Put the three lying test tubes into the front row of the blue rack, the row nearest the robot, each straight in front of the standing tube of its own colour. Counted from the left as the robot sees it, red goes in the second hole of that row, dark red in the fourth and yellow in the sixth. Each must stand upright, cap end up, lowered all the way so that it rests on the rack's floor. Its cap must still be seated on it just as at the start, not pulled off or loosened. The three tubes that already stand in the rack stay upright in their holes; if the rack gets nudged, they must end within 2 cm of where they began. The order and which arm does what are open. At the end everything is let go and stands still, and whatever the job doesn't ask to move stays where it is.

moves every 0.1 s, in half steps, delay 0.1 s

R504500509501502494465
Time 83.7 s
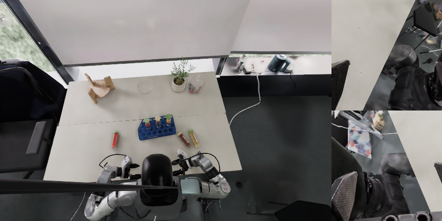C559 R504760308411540478508561579083e567737282 L466760308588546513540445427083e418734260

R508500521499504488465
R519502552499510474479
R530502579497516461500
R539508595494520453500
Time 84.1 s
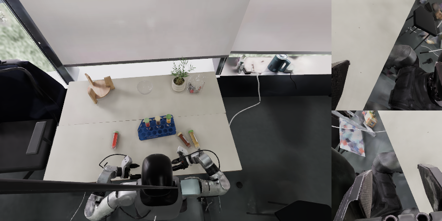C559 R505760315415549482516558580049e566736288 L466760308588546513540445427083e418734260

R545512600492524450500
R549518602491524448500
R554522606493526444500
R554524606493526444500
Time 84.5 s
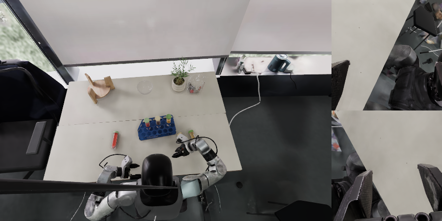C559 R512760333431571490541551576049e563729305 L466760308588546513540445427083e418734260

R553524604493526444500
R552526600495526443500
R554528596495528440500
R551524584496528442500
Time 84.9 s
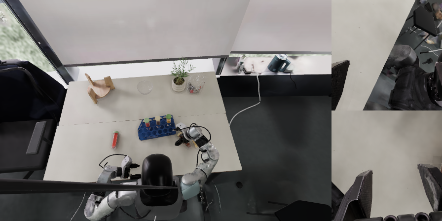C559 R517763349453588494562538569049e555721318 L466760308588546513540445427083e418734260

R550518575500526444500e412458549
R545512554501522453500
R539508539500520461500
R523500523501514477500
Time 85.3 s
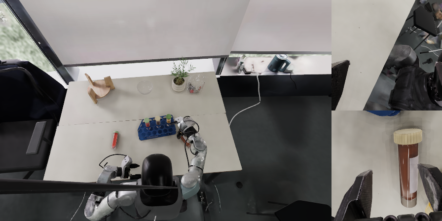C559 R523768362484599496579515559049e539714327 L466760308588546513540445427083e418734260

R521492520506508484500
R515488514506504491500
R508486512505502494500
R505486511507502495500
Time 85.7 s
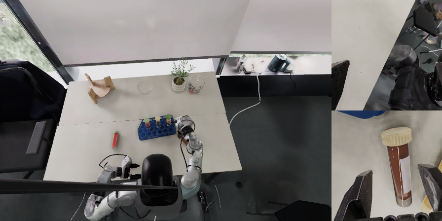C559 R525770363491599495583510555049e535714328 L466760308588546513540445427083e418734260

R506486513505500497500
R504484512
R506486513505500497500
R504486512507500495500
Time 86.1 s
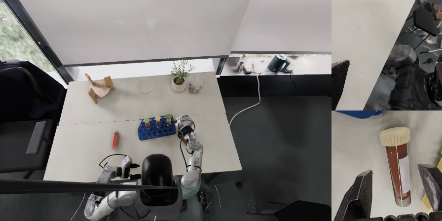C559 R526770363492600495583510555049e534714328 L466760308588546513540445427083e418734260

R504486512507500495500
R504484512506500498500
R501484512
R501486512
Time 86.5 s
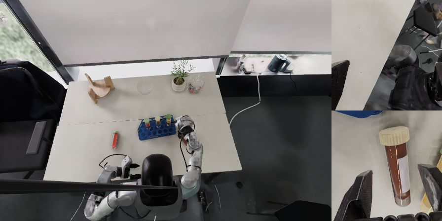C559 R526770363492600495583509555049e534714328 L466760308588546513540445427083e418734260

R504486512506502498500
R504486512506502498500
R505486511
R504486509
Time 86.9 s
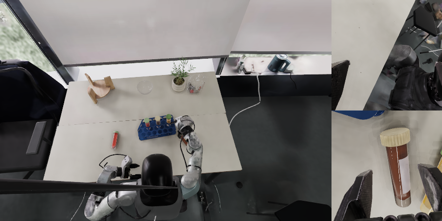C559 R525770363492600496583509555049e534714328 L466760308588546513540445427083e418734260

R504486509
R505494511510500500500
R508502512514498503500
R502518510516498506500
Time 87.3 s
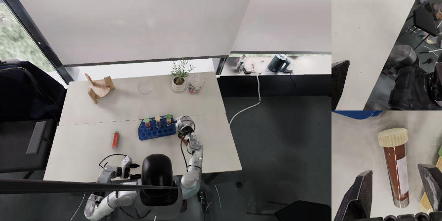C559 R526771363492600497583508556049e536715328 L466760308588546513540445427083e418734260

R493528515516496506500
R490526517513498505500
R494520519511500502500
R491508516508500502500
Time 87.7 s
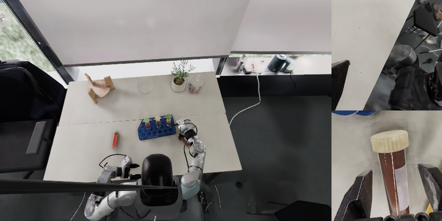C559 R527777363490599502582507557049e539720326 L466760308588546513540445427083e418734260

R497500514
R499492513504500499462
R498490511504500499462
R501490512504500499476
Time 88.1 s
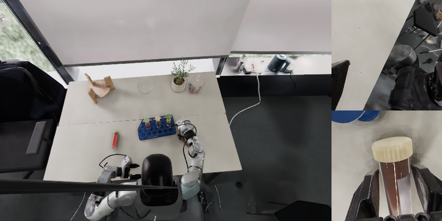C559 R526780364489599503582507557031e539722326 L466760308588546513540445427083e418734260

R501488512504500499484
R501488512504500499484
R501488512504498499484
R502474506
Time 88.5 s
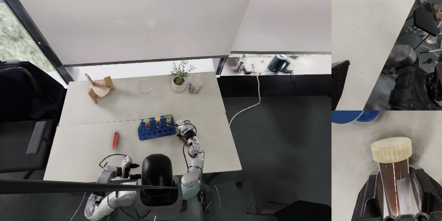C559 R526780364488599503582508556027e539722326 L466760308588546513540445427083e418734260

R504460502
R495432493522502507490
R486410490537504518490
R465390488551504528490e586494452
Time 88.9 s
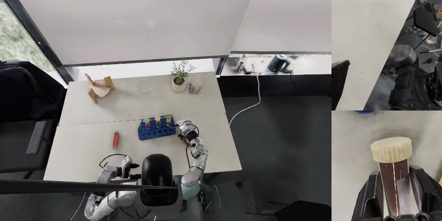C559 R527775362488599508583505556027e544722323 L466760308588546513540445427083e418734260

R440380491556502532490
R417386489555500537490
R419384495558502538490
R421388509561504535490e527508472
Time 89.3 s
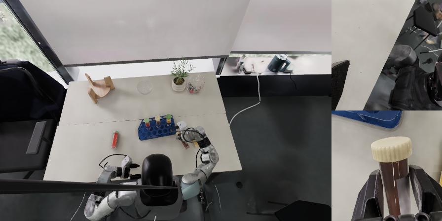C559 R520761359475590537584502554027e555725316 L466760308588546513540445427083e418734260

R416398512558504535490e516508481
R413414522559506532490
R411430526557506533490
R420436546560510531490
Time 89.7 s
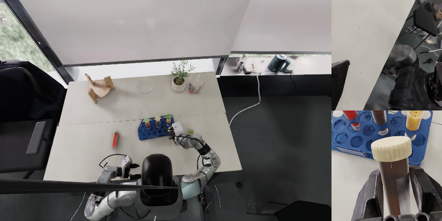C559 R505747360460567563585501553027e556730312 L466760308588546513540445427083e418734260

R428442562560514531490
R435458572558514528490
R443474576555512523490
R460482569546510517490
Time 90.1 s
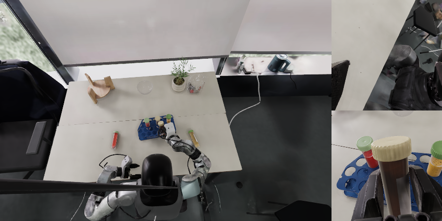C559 R491742369455537581588503548027e548740312 L466760308588546513540445427083e418734260

R471486559538506513490
R482488537526504509490
R488486521518502505490
R494484509511500502490
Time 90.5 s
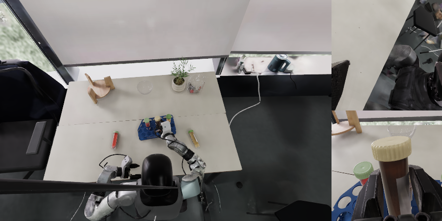C559 R486742378457519588590502544027e542744311 L466760308588546513540445427083e418734260

R496482505508500502490
R495482503506498501490
R496482501
R496482501
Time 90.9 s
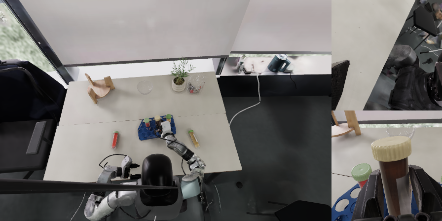C559 R486743379457518588590501544027e542744311 L466760308588546513540445427083e418734260

R496480501506500501490
R496480501506500501490
R494480502507498503490
R493480500507498503490
R494480502507498503490
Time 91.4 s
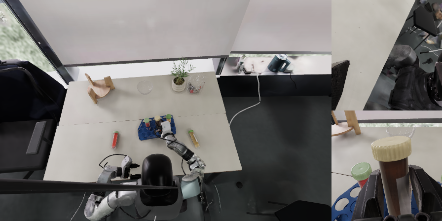C559 R486743379457518588590501544027e542744311 L466760308588546513540445427083e418734260

R496482501506498501490
R496482501506498501490
R496482501
R495490496508500504490 L492500510499496506460
R494500492509500506490 L486500519498492511460
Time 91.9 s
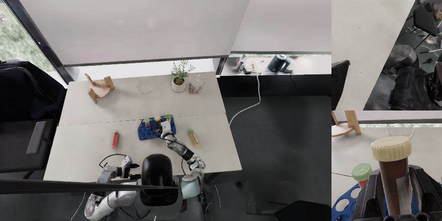C559 R486743379457518588590501544027e542745311 L465760308588547513540445427076e417733260

R495510493508500504490 L463500548494482523474
R493512497507498503490 L444500570492474535493
R496514501 L429500588490466541500
R496514498 L423504592486464544500
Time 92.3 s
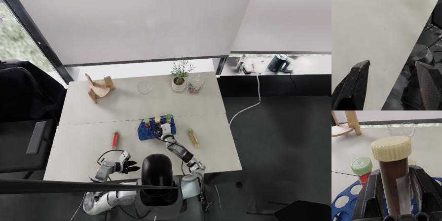C559 R486746378457515589590502543027e542747308 L459760317577560521556451433043e415732268

R498508497 L418508593485462545500
R496504498 L417514591482462544500
R494500502 L415518588482460544500
R493498505 L412520588483460546500e510460585
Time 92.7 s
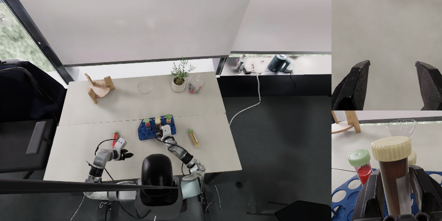C559 R486750377457515589590502543027e542748307 L447760336554579531579466449043e413727284

R493498505 L408524585483460549500e518460585
R493498505 L412524583483460549500
R496500498511498505490 L416526575482458551500
R499504491517498507490 L411524572483456556500
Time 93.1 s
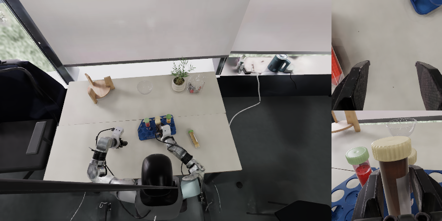C559 R486751378457515589590502543027e541748307 L436761351528590533593483466043e416722298

R501508484525498512490 L419518559484458555500
R503512483528498512490 L423512551487458555500
R501514484527498511490 L438508533490466546500
R499512488526498509490 L446502520492472537500e545476537
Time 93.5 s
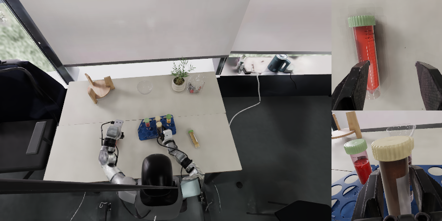C559 R488756375456503590590503543027e541752301 L425767363490596525599512490043e428719314

R497510492519498506490 L461492515498482526500e524478520
R497510495512498504490 L480490509501490516500
R493502497506498501490 L493490507503496508500
R493498497 L497488509
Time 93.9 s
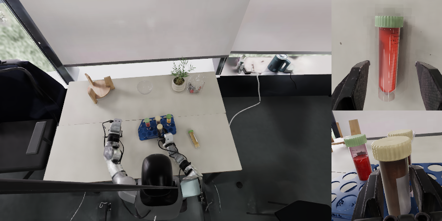C559 R489759375457494590590502544027e538754299 L419768364475595519597526500043e434717318

R492494496 L498488508
R491492497 L500486510
R489492495 L500486510
R489492495 L500486510
R489492495 L500486510
R489492495 L500486510
R491492497 L500486510
R491492497 L500486510
R491492497 L500486510
R491492497 L500488510
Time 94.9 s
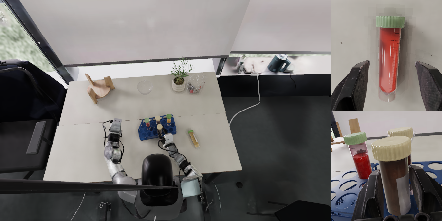C559 R488760375457494590590502544027e538754299 L419768365474595519596526500043e434717318

R491492497 L499492506
R493492497 L497496502
R494492499 L498496501
R494492499 L497496499
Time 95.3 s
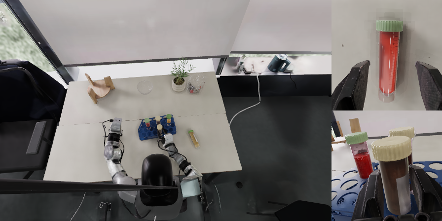C559 R488760374456494590590502544027e538754299 L420767365474594521596526500043e434717319

R497492499 L496496501
R497494499 L498498501
R494494499
R497494499 L496496501
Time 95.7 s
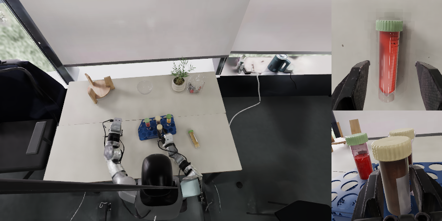C559 R488759374456494590590502544027e538754299 L420767365474594521596526500043e434717319

R497494499 L497496502
R497494499 L497496502
R497496499 L496496501
R496496501 L497498502
R496496501 L497496502
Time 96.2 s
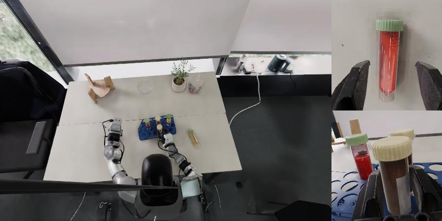C559 R488759374456493590590502544027e538754299 L420767365474594521597526500043e434717319

R497496499 L496498501
R497496499 L497498499
R497496499 L496496501
R497496499 L498498501
R497496499
R497496499 L497498499
R497496499503498501520 L491512501
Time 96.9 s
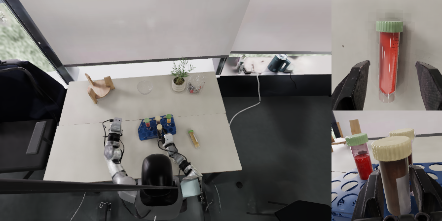C559 R488759374456493590590502544027e538754299 L420767366474594521596526500043e434717319

R497496499503498501520 L486524500
R498498501500500500514 L479544505
L477556509
R507504485 L476550512
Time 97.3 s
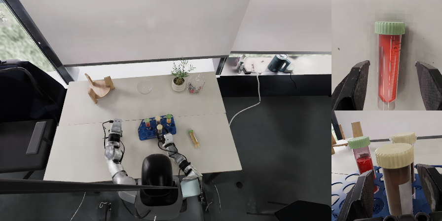C559 R488758374456492589590502545045e538754298 L419772366475595521597525500043e436718319

R514504471 L471540508
R541508440493500497500 L476520504
R563510419488500494500 L478508500
R574506424469502487500 L483500500499502506467
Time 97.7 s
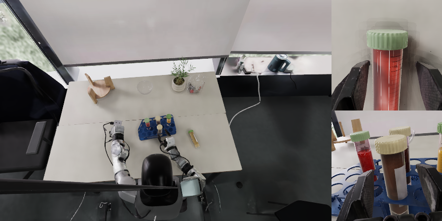C559 R493760367456495590590501544045e544753294 L417779368476595521597525501043e442720322

R569498442454504483500 L487498499499502506467
R572500467444506478500 L493498500498502504480
R574506480438508477500 L496498501498502504484
R578512497437508476500e546436524 L496498501499502503484
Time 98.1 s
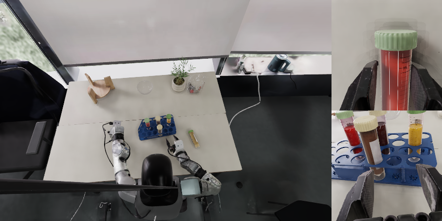C559 R506760358459523588591500542045e560744288 L416779368475594521597526501027e443719322

R581510507437508476500e533436538 L496496501499502503484
R582512516437510476500 L498482501
R584514522436510474500 L502466499
R583520525433512473500 L516438499517506500490
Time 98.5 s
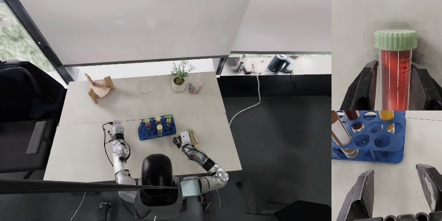C559 R519761360468558575592499539045e565733296 L416778368476595521597525500027e441720321

R585524524432514472500 L533418499538510495490
R582534516429514471500 L574396505554518487490
R580534513429514471500 L609382524565524482490
R574540502430514473500 L602380521568518482490e488550462
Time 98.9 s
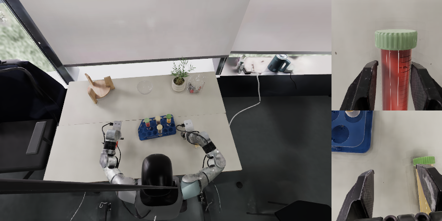C559 R530762367484585551593496536045e560722311 L422769366479590539597523500027e427727311

R575534499436516471500 L597392513565514484490e499548471
R568530492446516474500 L604404510563514483490
R564522490457516476500 L610414511562514481490
R552514491474514484500 L607424511561512482490
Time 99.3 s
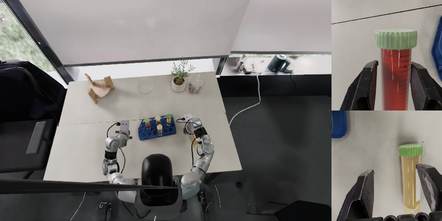C559 R536766369497598519593496536045e547712324 L440753368492571570599515497027e428736305

R540504494488512489500 L606430512560510485490e523538484
R526498499497508495500 L599444516561510487490e523540477
R516494501501506497500 L602456517563512486490
R511494502 L592468521563512486490
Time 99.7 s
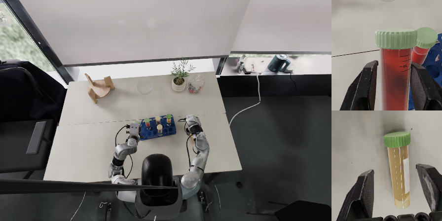C559 R541768367503599510594493534045e542711326 L459744371504544590600506493027e433744302

R508494502 L576472522562510488490
R507494500501506502500e498486501 L555482520553510492490
R507494500499506503500e498484501 L539490517543508495490
R507496500498506501500 L521492510527506496490
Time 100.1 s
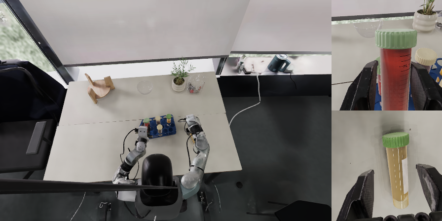C559 R540768367504599511594493534045e542710326 L472742375512513598599501488027e438751297

R510496500500506500500 L512494504517504496490
R506496501501506502500 L506496498509502499490
R504494502501506502500 L503496498
R507492503501508502500 L503496498
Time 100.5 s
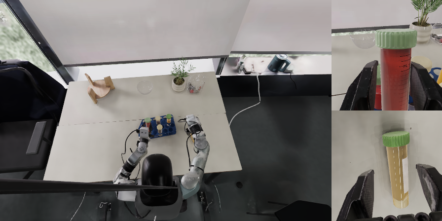C559 R541768367504599510594493534045e542709326 L474742376514504599599501486027e439752296

R507492503501506502500 L502496499
R507492503501506502500 L503496498
R507494503 L503494498
R508492504502506499500 L502494496
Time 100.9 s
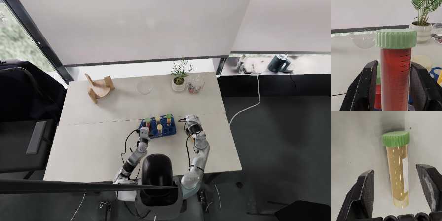C559 R541768367504599510594493534045e542709326 L474742376514504599599501486027e439752296

R508492504503506501500 L501494497
R507492503 L501494497
R507492503 L501494497
R506494501501506502500 L501494497
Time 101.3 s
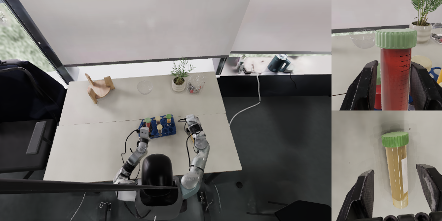C559 R541768367504599511594492534045e542709326 L474742376514504599599501486027e439752296

R508494502501506502500 L501494497
R508494502501506502500 L501494497
R507494500501506502500 L502496499
R508494502501506502500
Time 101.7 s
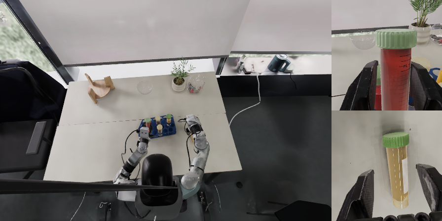C559 R541768367504599511594492534045e542709326 L474742376514504599599501486027e439752295

R508496502501506502500
R507496500498508501500
R507496500500506500500
R513494501500508500500
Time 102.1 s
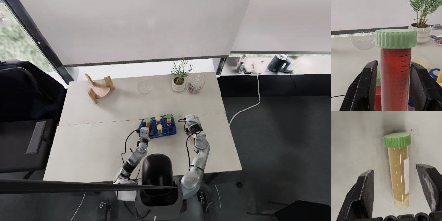C559 R540768367503599510594493534045e542709326 L474741376514503599599501486027e439752295

R511492502502506499500
R509494503502506499500
R509494503502506499500
R509494503501506502500 L498508497503500501490
R508494502 L498516494505500504490
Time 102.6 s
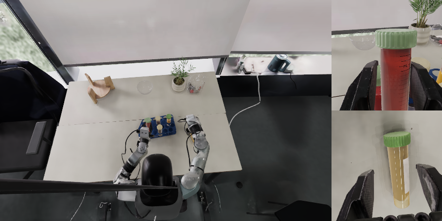C559 R540768367504599510594493534045e542709326 L474741376514503599599501486027e439752295

R511494502502506499500 L499524496
R511492502502506499500 L502526499
R508492502502506499500 L502526499
R508494502501506502500 L502528496
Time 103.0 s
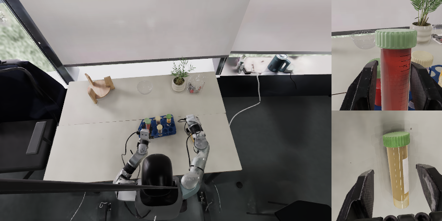C559 R541768367504599510594493534045e542709326 L473745375513501599599502487027e439753293

R508494502501508502500 L501522494
R508492502501508502500 L501518497
R508494502501506502500 L503514501
R507494503501506502500 L502512503
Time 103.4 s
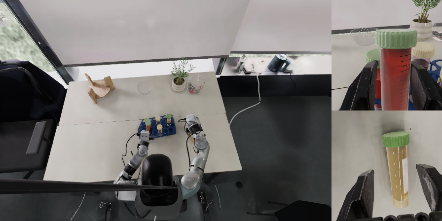C559 R541768367504599510594492534045e542709326 L473748375513501599599503487027e439754292

R507494503501506502500 L502512503
R508494502501506502500 L502510503
R508494502502506499500 L501514497507500500490
R509494503502506499500 L500518490513500498490
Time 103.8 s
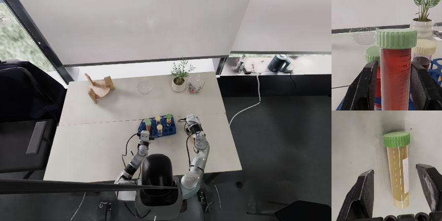C559 R541768367504599510594493534045e542709326 L473750375513500599599502487027e440754291

R508494502501506502500 L499524481522502497490
R507494500501506502500 L500528478527502496490
R508494502501506502500 L501530480525502497490
R508494502501508502500 L501530484522502500490
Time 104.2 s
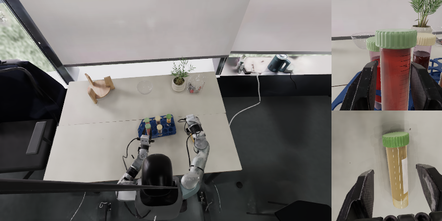C559 R541768367504599511594492534045e542709326 L473754373513488598599501487027e443756288

R507494500501508502500 L502526489513502501490
R507494500501506502500 L503526493506502501490
R506494501499506503500 L503512498
R507496500499506503500 L503508498
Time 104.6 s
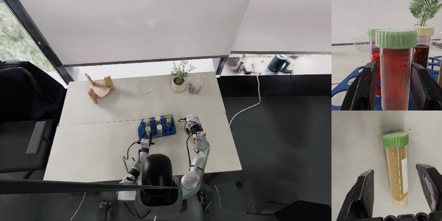C559 R541768367504599511594493534045e542709326 L472758371513480597599502487027e446757288

R511496502500506500500 L503504498
R509494503502506499500 L503502498
R512494504502506499500 L504504499
R509494503502506499500 L504504499
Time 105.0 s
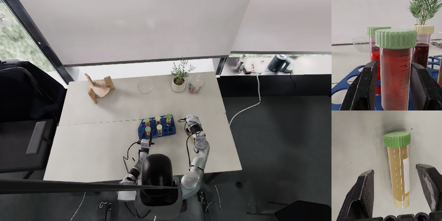C559 R540768367503599510594494534045e542709326 L472759371513480597599502487027e446757288

R508494502502506499500 L504504499
R509494503502506499500 L504502499
R506494501501506502500 L504502499
R506494501501506502500 L504502499
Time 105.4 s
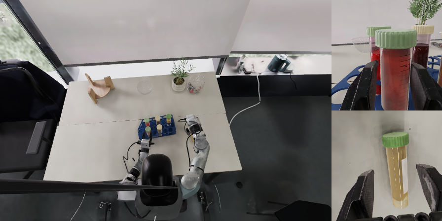C559 R541768367504599510594493534045e542709326 L472759371513480597599502487027e446757288

R506494501501506502500 L504502499
R508494502501508502500 L504504499
R507494500501508502500 L503504498
R507494500501506502500 L502502499
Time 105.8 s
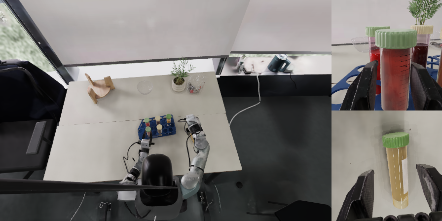C559 R541768368504599511594492534045e542709326 L473759371513480597599502487027e446757288

R507494500499506503500
R507496500499506503500
R510496500500506500500
R512494504502506499500
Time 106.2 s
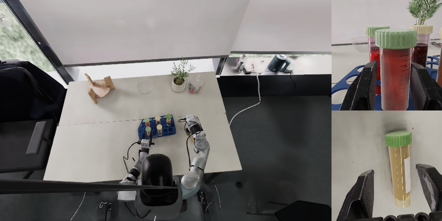C559 R540768367503599510594494534045e542709326 L473759371514480597599503487027e446757288

R511494502502506499500
R511494502502506499500
R508494502502506499500
R508494502500506500500
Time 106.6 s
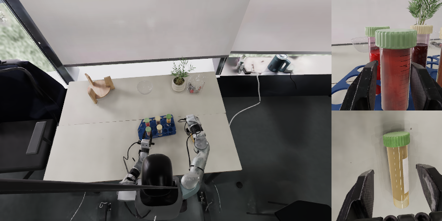C559 R541768367504599510594493534045e542709326 L473759371513480597599503487027e446757288

R507494503501506502500
R508494502501506502500
R509492503502506499500
R509494503502506499500
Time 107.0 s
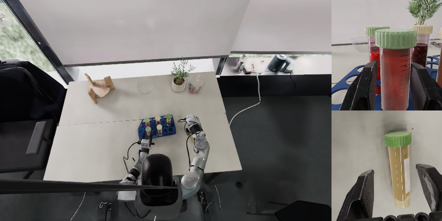C559 R540768367503599510594494534045e542709326 L473759371514480597599503487027e446757288

R509494503502508499500
R509494503503506501500
R508494502501506502500
R506494501501506502500
R507494500501506502500
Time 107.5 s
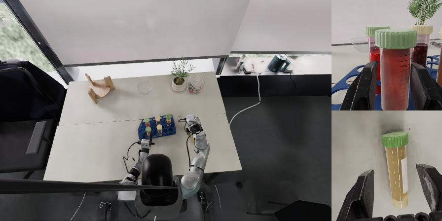C559 R541768367504599511594492534045e542709326 L473759371514480597599503487027e446757288

R506494501501506502500
R506494501499506503500
R507496500498506501500
R508496502500506500500
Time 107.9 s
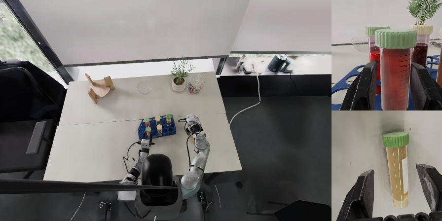C559 R541768367503599510594493534045e542709326 L473759371513480597599502487027e446757288

R511492505502506499500
R511492505503506501500
R511492505502506499500
R508492504503506501500
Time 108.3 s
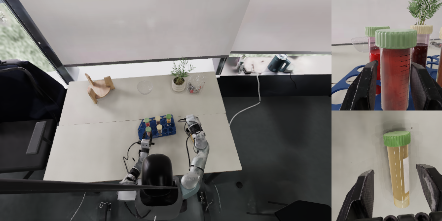C559 R540768367503599510594494534045e541709326 L473759371513480597599502487027e446757288

R511492502502506499500
R509492503502506499500
R508492502503506501500
R508492502503506501500
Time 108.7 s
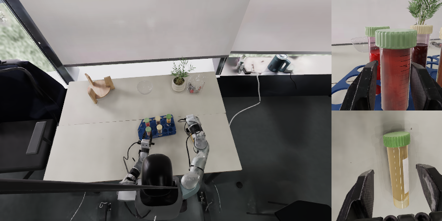C559 R541768367504599510594493534045e541709326 L473759371514480597599502487027e446757288

R506494501501506502500
R506496501499508503500
R507496500499508503500
R508496502500506500500
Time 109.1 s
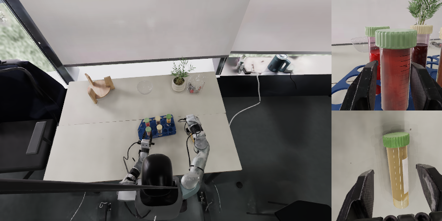C559 R541768367503599510594493534045e542709326 L473759371514480597599502487027e446757288

R508494502
R511494502502506499500
R511494502502506499500
R509492503502506499500
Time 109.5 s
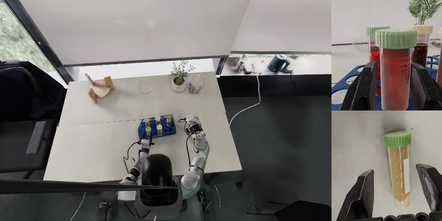C559 R540768367503599510594494534045e541709326 L473759371514480597599502487027e446757288

R508494502503506501500
R508494502501506502500
R506494501501506502500
R508494502500506500500
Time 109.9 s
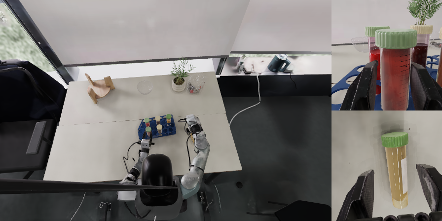C559 R541768367504599511594493534045e542709326 L473759371514480597599502487027e446757288

R507494503500506500500
R508494502500506500500
R509492503502506499500
R509492503503506501500
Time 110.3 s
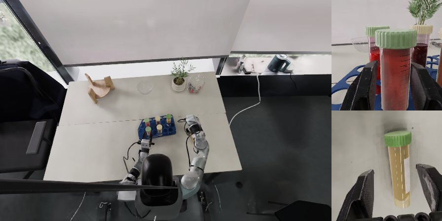C559 R540768367503599509594494534045e541709326 L473759371514480597599502487027e446757288

R509492503503506501500
R508492504503506501500
R507492503501506502500
R508494502501506502500
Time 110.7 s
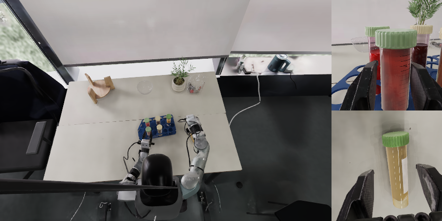C559 R541768367504599510594493534045e542709326 L473759371514480597599502487027e446757288

R511506502501506502500 L500500500500500500520
R516518501503508501500 L500500500500500500520
R518536502503508501500 L498500501502498499514
R516546506504508502500 L498496501
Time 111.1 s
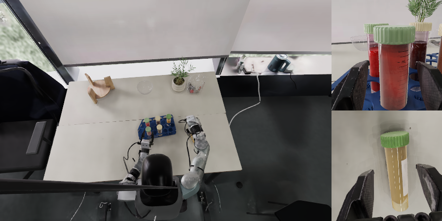C559 R542771367504599510594493534045e542711326 L473760370514481597599503486045e446757288

R512540511504508502500 L496496488
R511532512504508502500 L495496475
R516516509502508499500 L494496453
R519508504501508497500 L494490439
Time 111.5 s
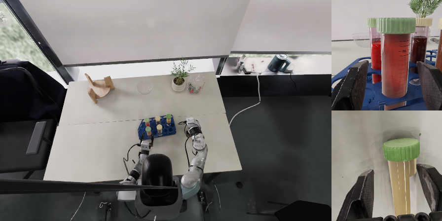C559 R541778368502599511594495533045e540715326 L472762367513482598599502488045e445757285

R518500502501506497465 L497482453506502501500
R516498501501506497465 L503474476507502500500
R514498500501506497478 L503482493
R514498500501506497484 L501490497
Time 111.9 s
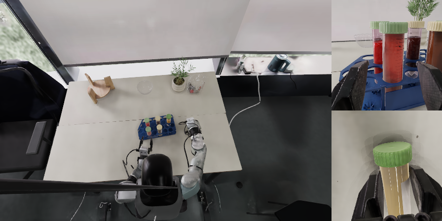C559 R542779368503599511594494533027e539716327 L471760360513481597599501487045e442757279

R512498499502506499484 L499494498
R513498498500506500484 L499496498
R510482498500506500490 L500496500
R509468499500506500490
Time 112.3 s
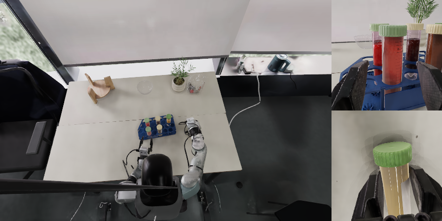C559 R542779368503599512594493533027e541716326 L472759360513480597599501487045e442757279

R497442502516506506490
R484420509536506514490
R450406513550500523490
R426404520554494526490
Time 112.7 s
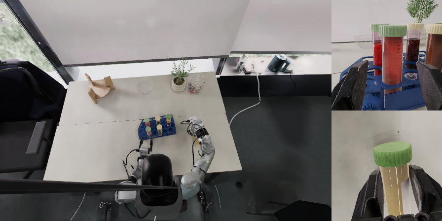C559 R544771368503597523595490529027e550713322 L472759360513480597599502487045e442757279

R413400529558494528490
R418400533558498528490
R418406533558500528490
R421412533558502528490
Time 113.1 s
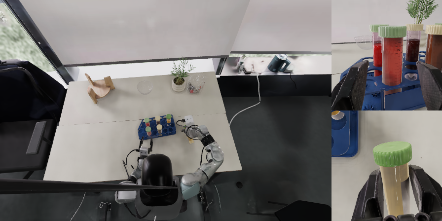C559 R532760370491587548595493531027e559715315 L472759360513480597599502487045e442757279

R425420535560502527490
R429424537561502525490e492552496
R432432540563502524490e483562497
R444434542563504524490
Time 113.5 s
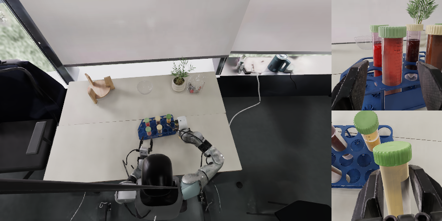C559 R515750375476562575595497532027e560722312 L472759360513480597599502487045e442757279

R462440543564508522490
R467454537561506521490
R482468530550504516490
R492478523540504511490
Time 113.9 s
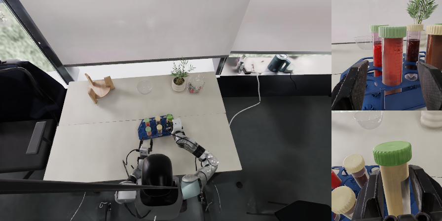C559 R505743380470530590595500531027e556732311 L472759360513480597599502487045e442757279

R504484519525504507490
R507490514514504503490
R512492511507504500490
R512494506
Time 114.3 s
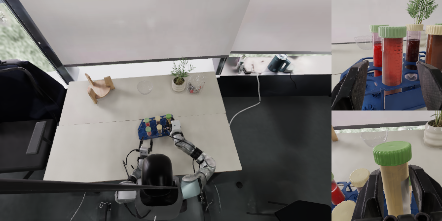C559 R503742382469516594595500531027e554736310 L472759360513480597599502487045e442757279

R512496506
R512496506
R512494506
R512496506
R512496506
R512496506
R512496506
R512496506
R510494508
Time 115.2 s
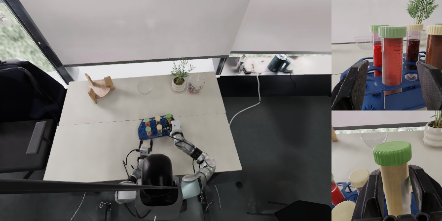C559 R503742382469516594595500531027e554737310 L472759360513480597599502487045e442757279

R509494506
R505496504
R504496502
R504496502
R504496502
R504496502
R504496502
hold
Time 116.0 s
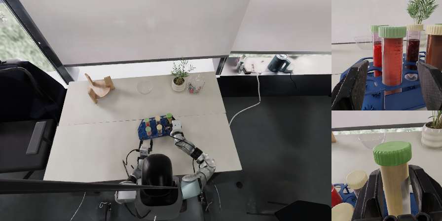C559 R504741383470516594595500530027e554737310 L472759360513480597599502487045e442757279

hold
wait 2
R503508493
R504518488501500502490
R502524489
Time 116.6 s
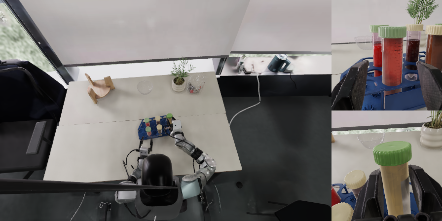C559 R505742383471516594596500529027e554737310 L472759360513480597599502487045e442757279

R497526495
R494528495
R495530493
R495524493
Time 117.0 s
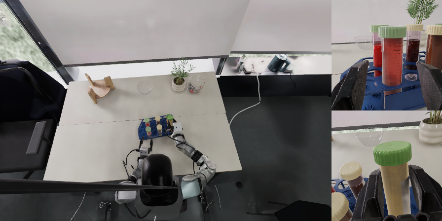C559 R506746382472514595596500529027e554739307 L472759360513480597599502487045e442757279

R492520496
R492516498
R492514498
R493516500
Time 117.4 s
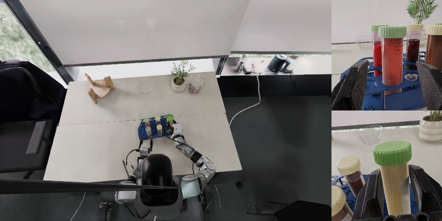C559 R506748382471514595596500529027e554740307 L472759360513480597599502487045e442757279

R493518500
R495522493504498502490
R497528485509498503490
R501530480519500506490
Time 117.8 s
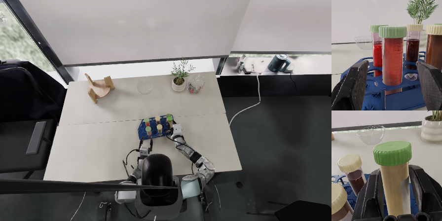C559 R505750381470512595595501530027e553742306 L472759360513480597599502487045e442757279

R501530477526500506490
R500530478525498507490
R497530482522498504490
R495526489514496503490
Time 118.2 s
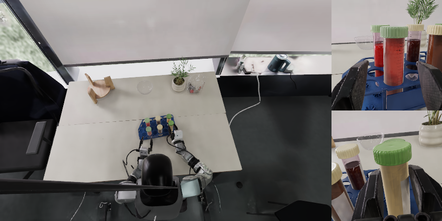C559 R507755379472500596596501529027e550747301 L472759360513480597599502487045e442757279

R493524490507496500490
R493516493
R493514493
R490510492
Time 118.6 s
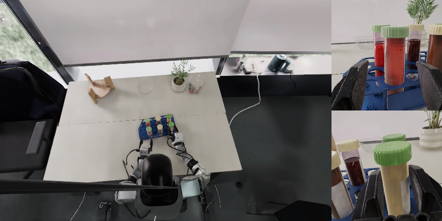C559 R507758378471492595596500529027e548749300 L472759360513480597599502487045e442757279

R490508492
R490508492
R490508492
R490508492
R491506494
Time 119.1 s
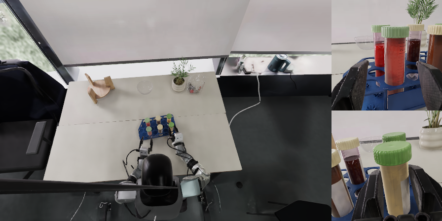C559 R507758378471493595596500529027e548749300 L472759360513480597599502487046e442757279

R492504496
R495502496
R495502496
R495502496
R496502498
R496502498
R496502498
R496502498
R496502498
R496502498
R497502499
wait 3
R499502498498500501520
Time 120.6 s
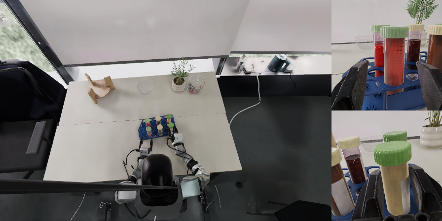C559 R506759377471493595596500529027e548749299 L472759360513480597599502487046e442757279

R499502498498500501520
R500502500498502501514
hold
R504500502
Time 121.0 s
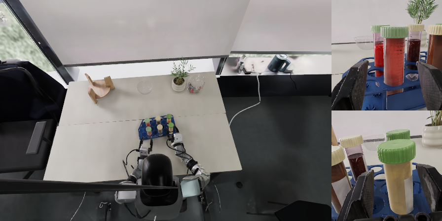C559 R505759377470493595595501530045e548750299 L472759360513480597599502487046e442757279

R504500502
R504500502
R504498502
R504498502
R509500489
R513500476
R525492448
R536482429
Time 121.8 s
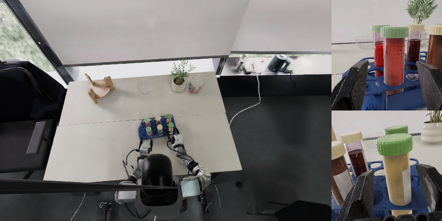C559 R507760374470495595595501530045e550749297 L472759360513479597599502487046e442757279

R541468433
R538458449505498504500
R526462475505498504500
R520472491
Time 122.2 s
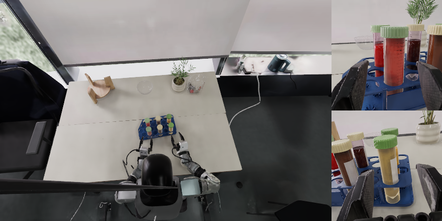C559 R514757363469495595595500531045e558746289 L472759360513479597599502487046e442757279

R512484499
R510492500
R509496503
R511496502
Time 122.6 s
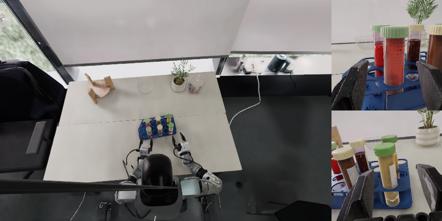C559 R514754362469493595595501532045e560744288 L472759360513479597599502487046e442757279

R511498502
R511498502
R509498503
R509498503
R509498503
R509498503
R509498503
R509498503
R508498502
R506500501
R504500502
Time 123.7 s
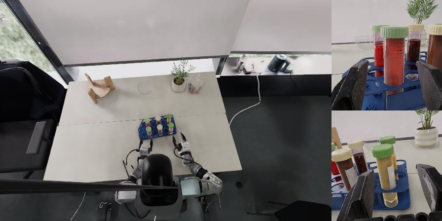C559 R515754362469493595595501531045e560744288 L472759360513479597599502487046e442757279

hold
hold
hold
hold
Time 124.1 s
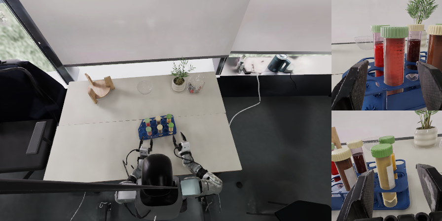C559 R515754362470493595595501530045e560744288 L472759360513479597599502487046e442757279

hold
hold
hold
hold
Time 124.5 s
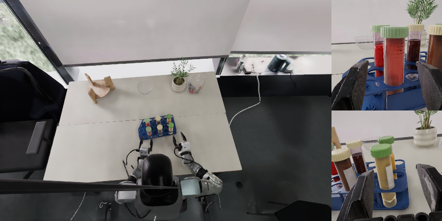C559 R516754362470493595595501530045e560744288 L472759360513479597599502487046e442757279

hold
hold
hold
hold
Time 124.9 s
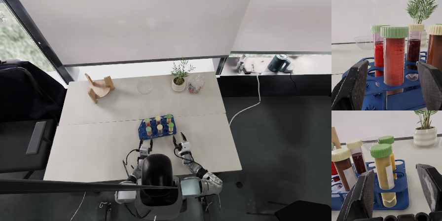C559 R516754362470493595595501530045e560744288 L472759360513479597599502487046e442757279

done
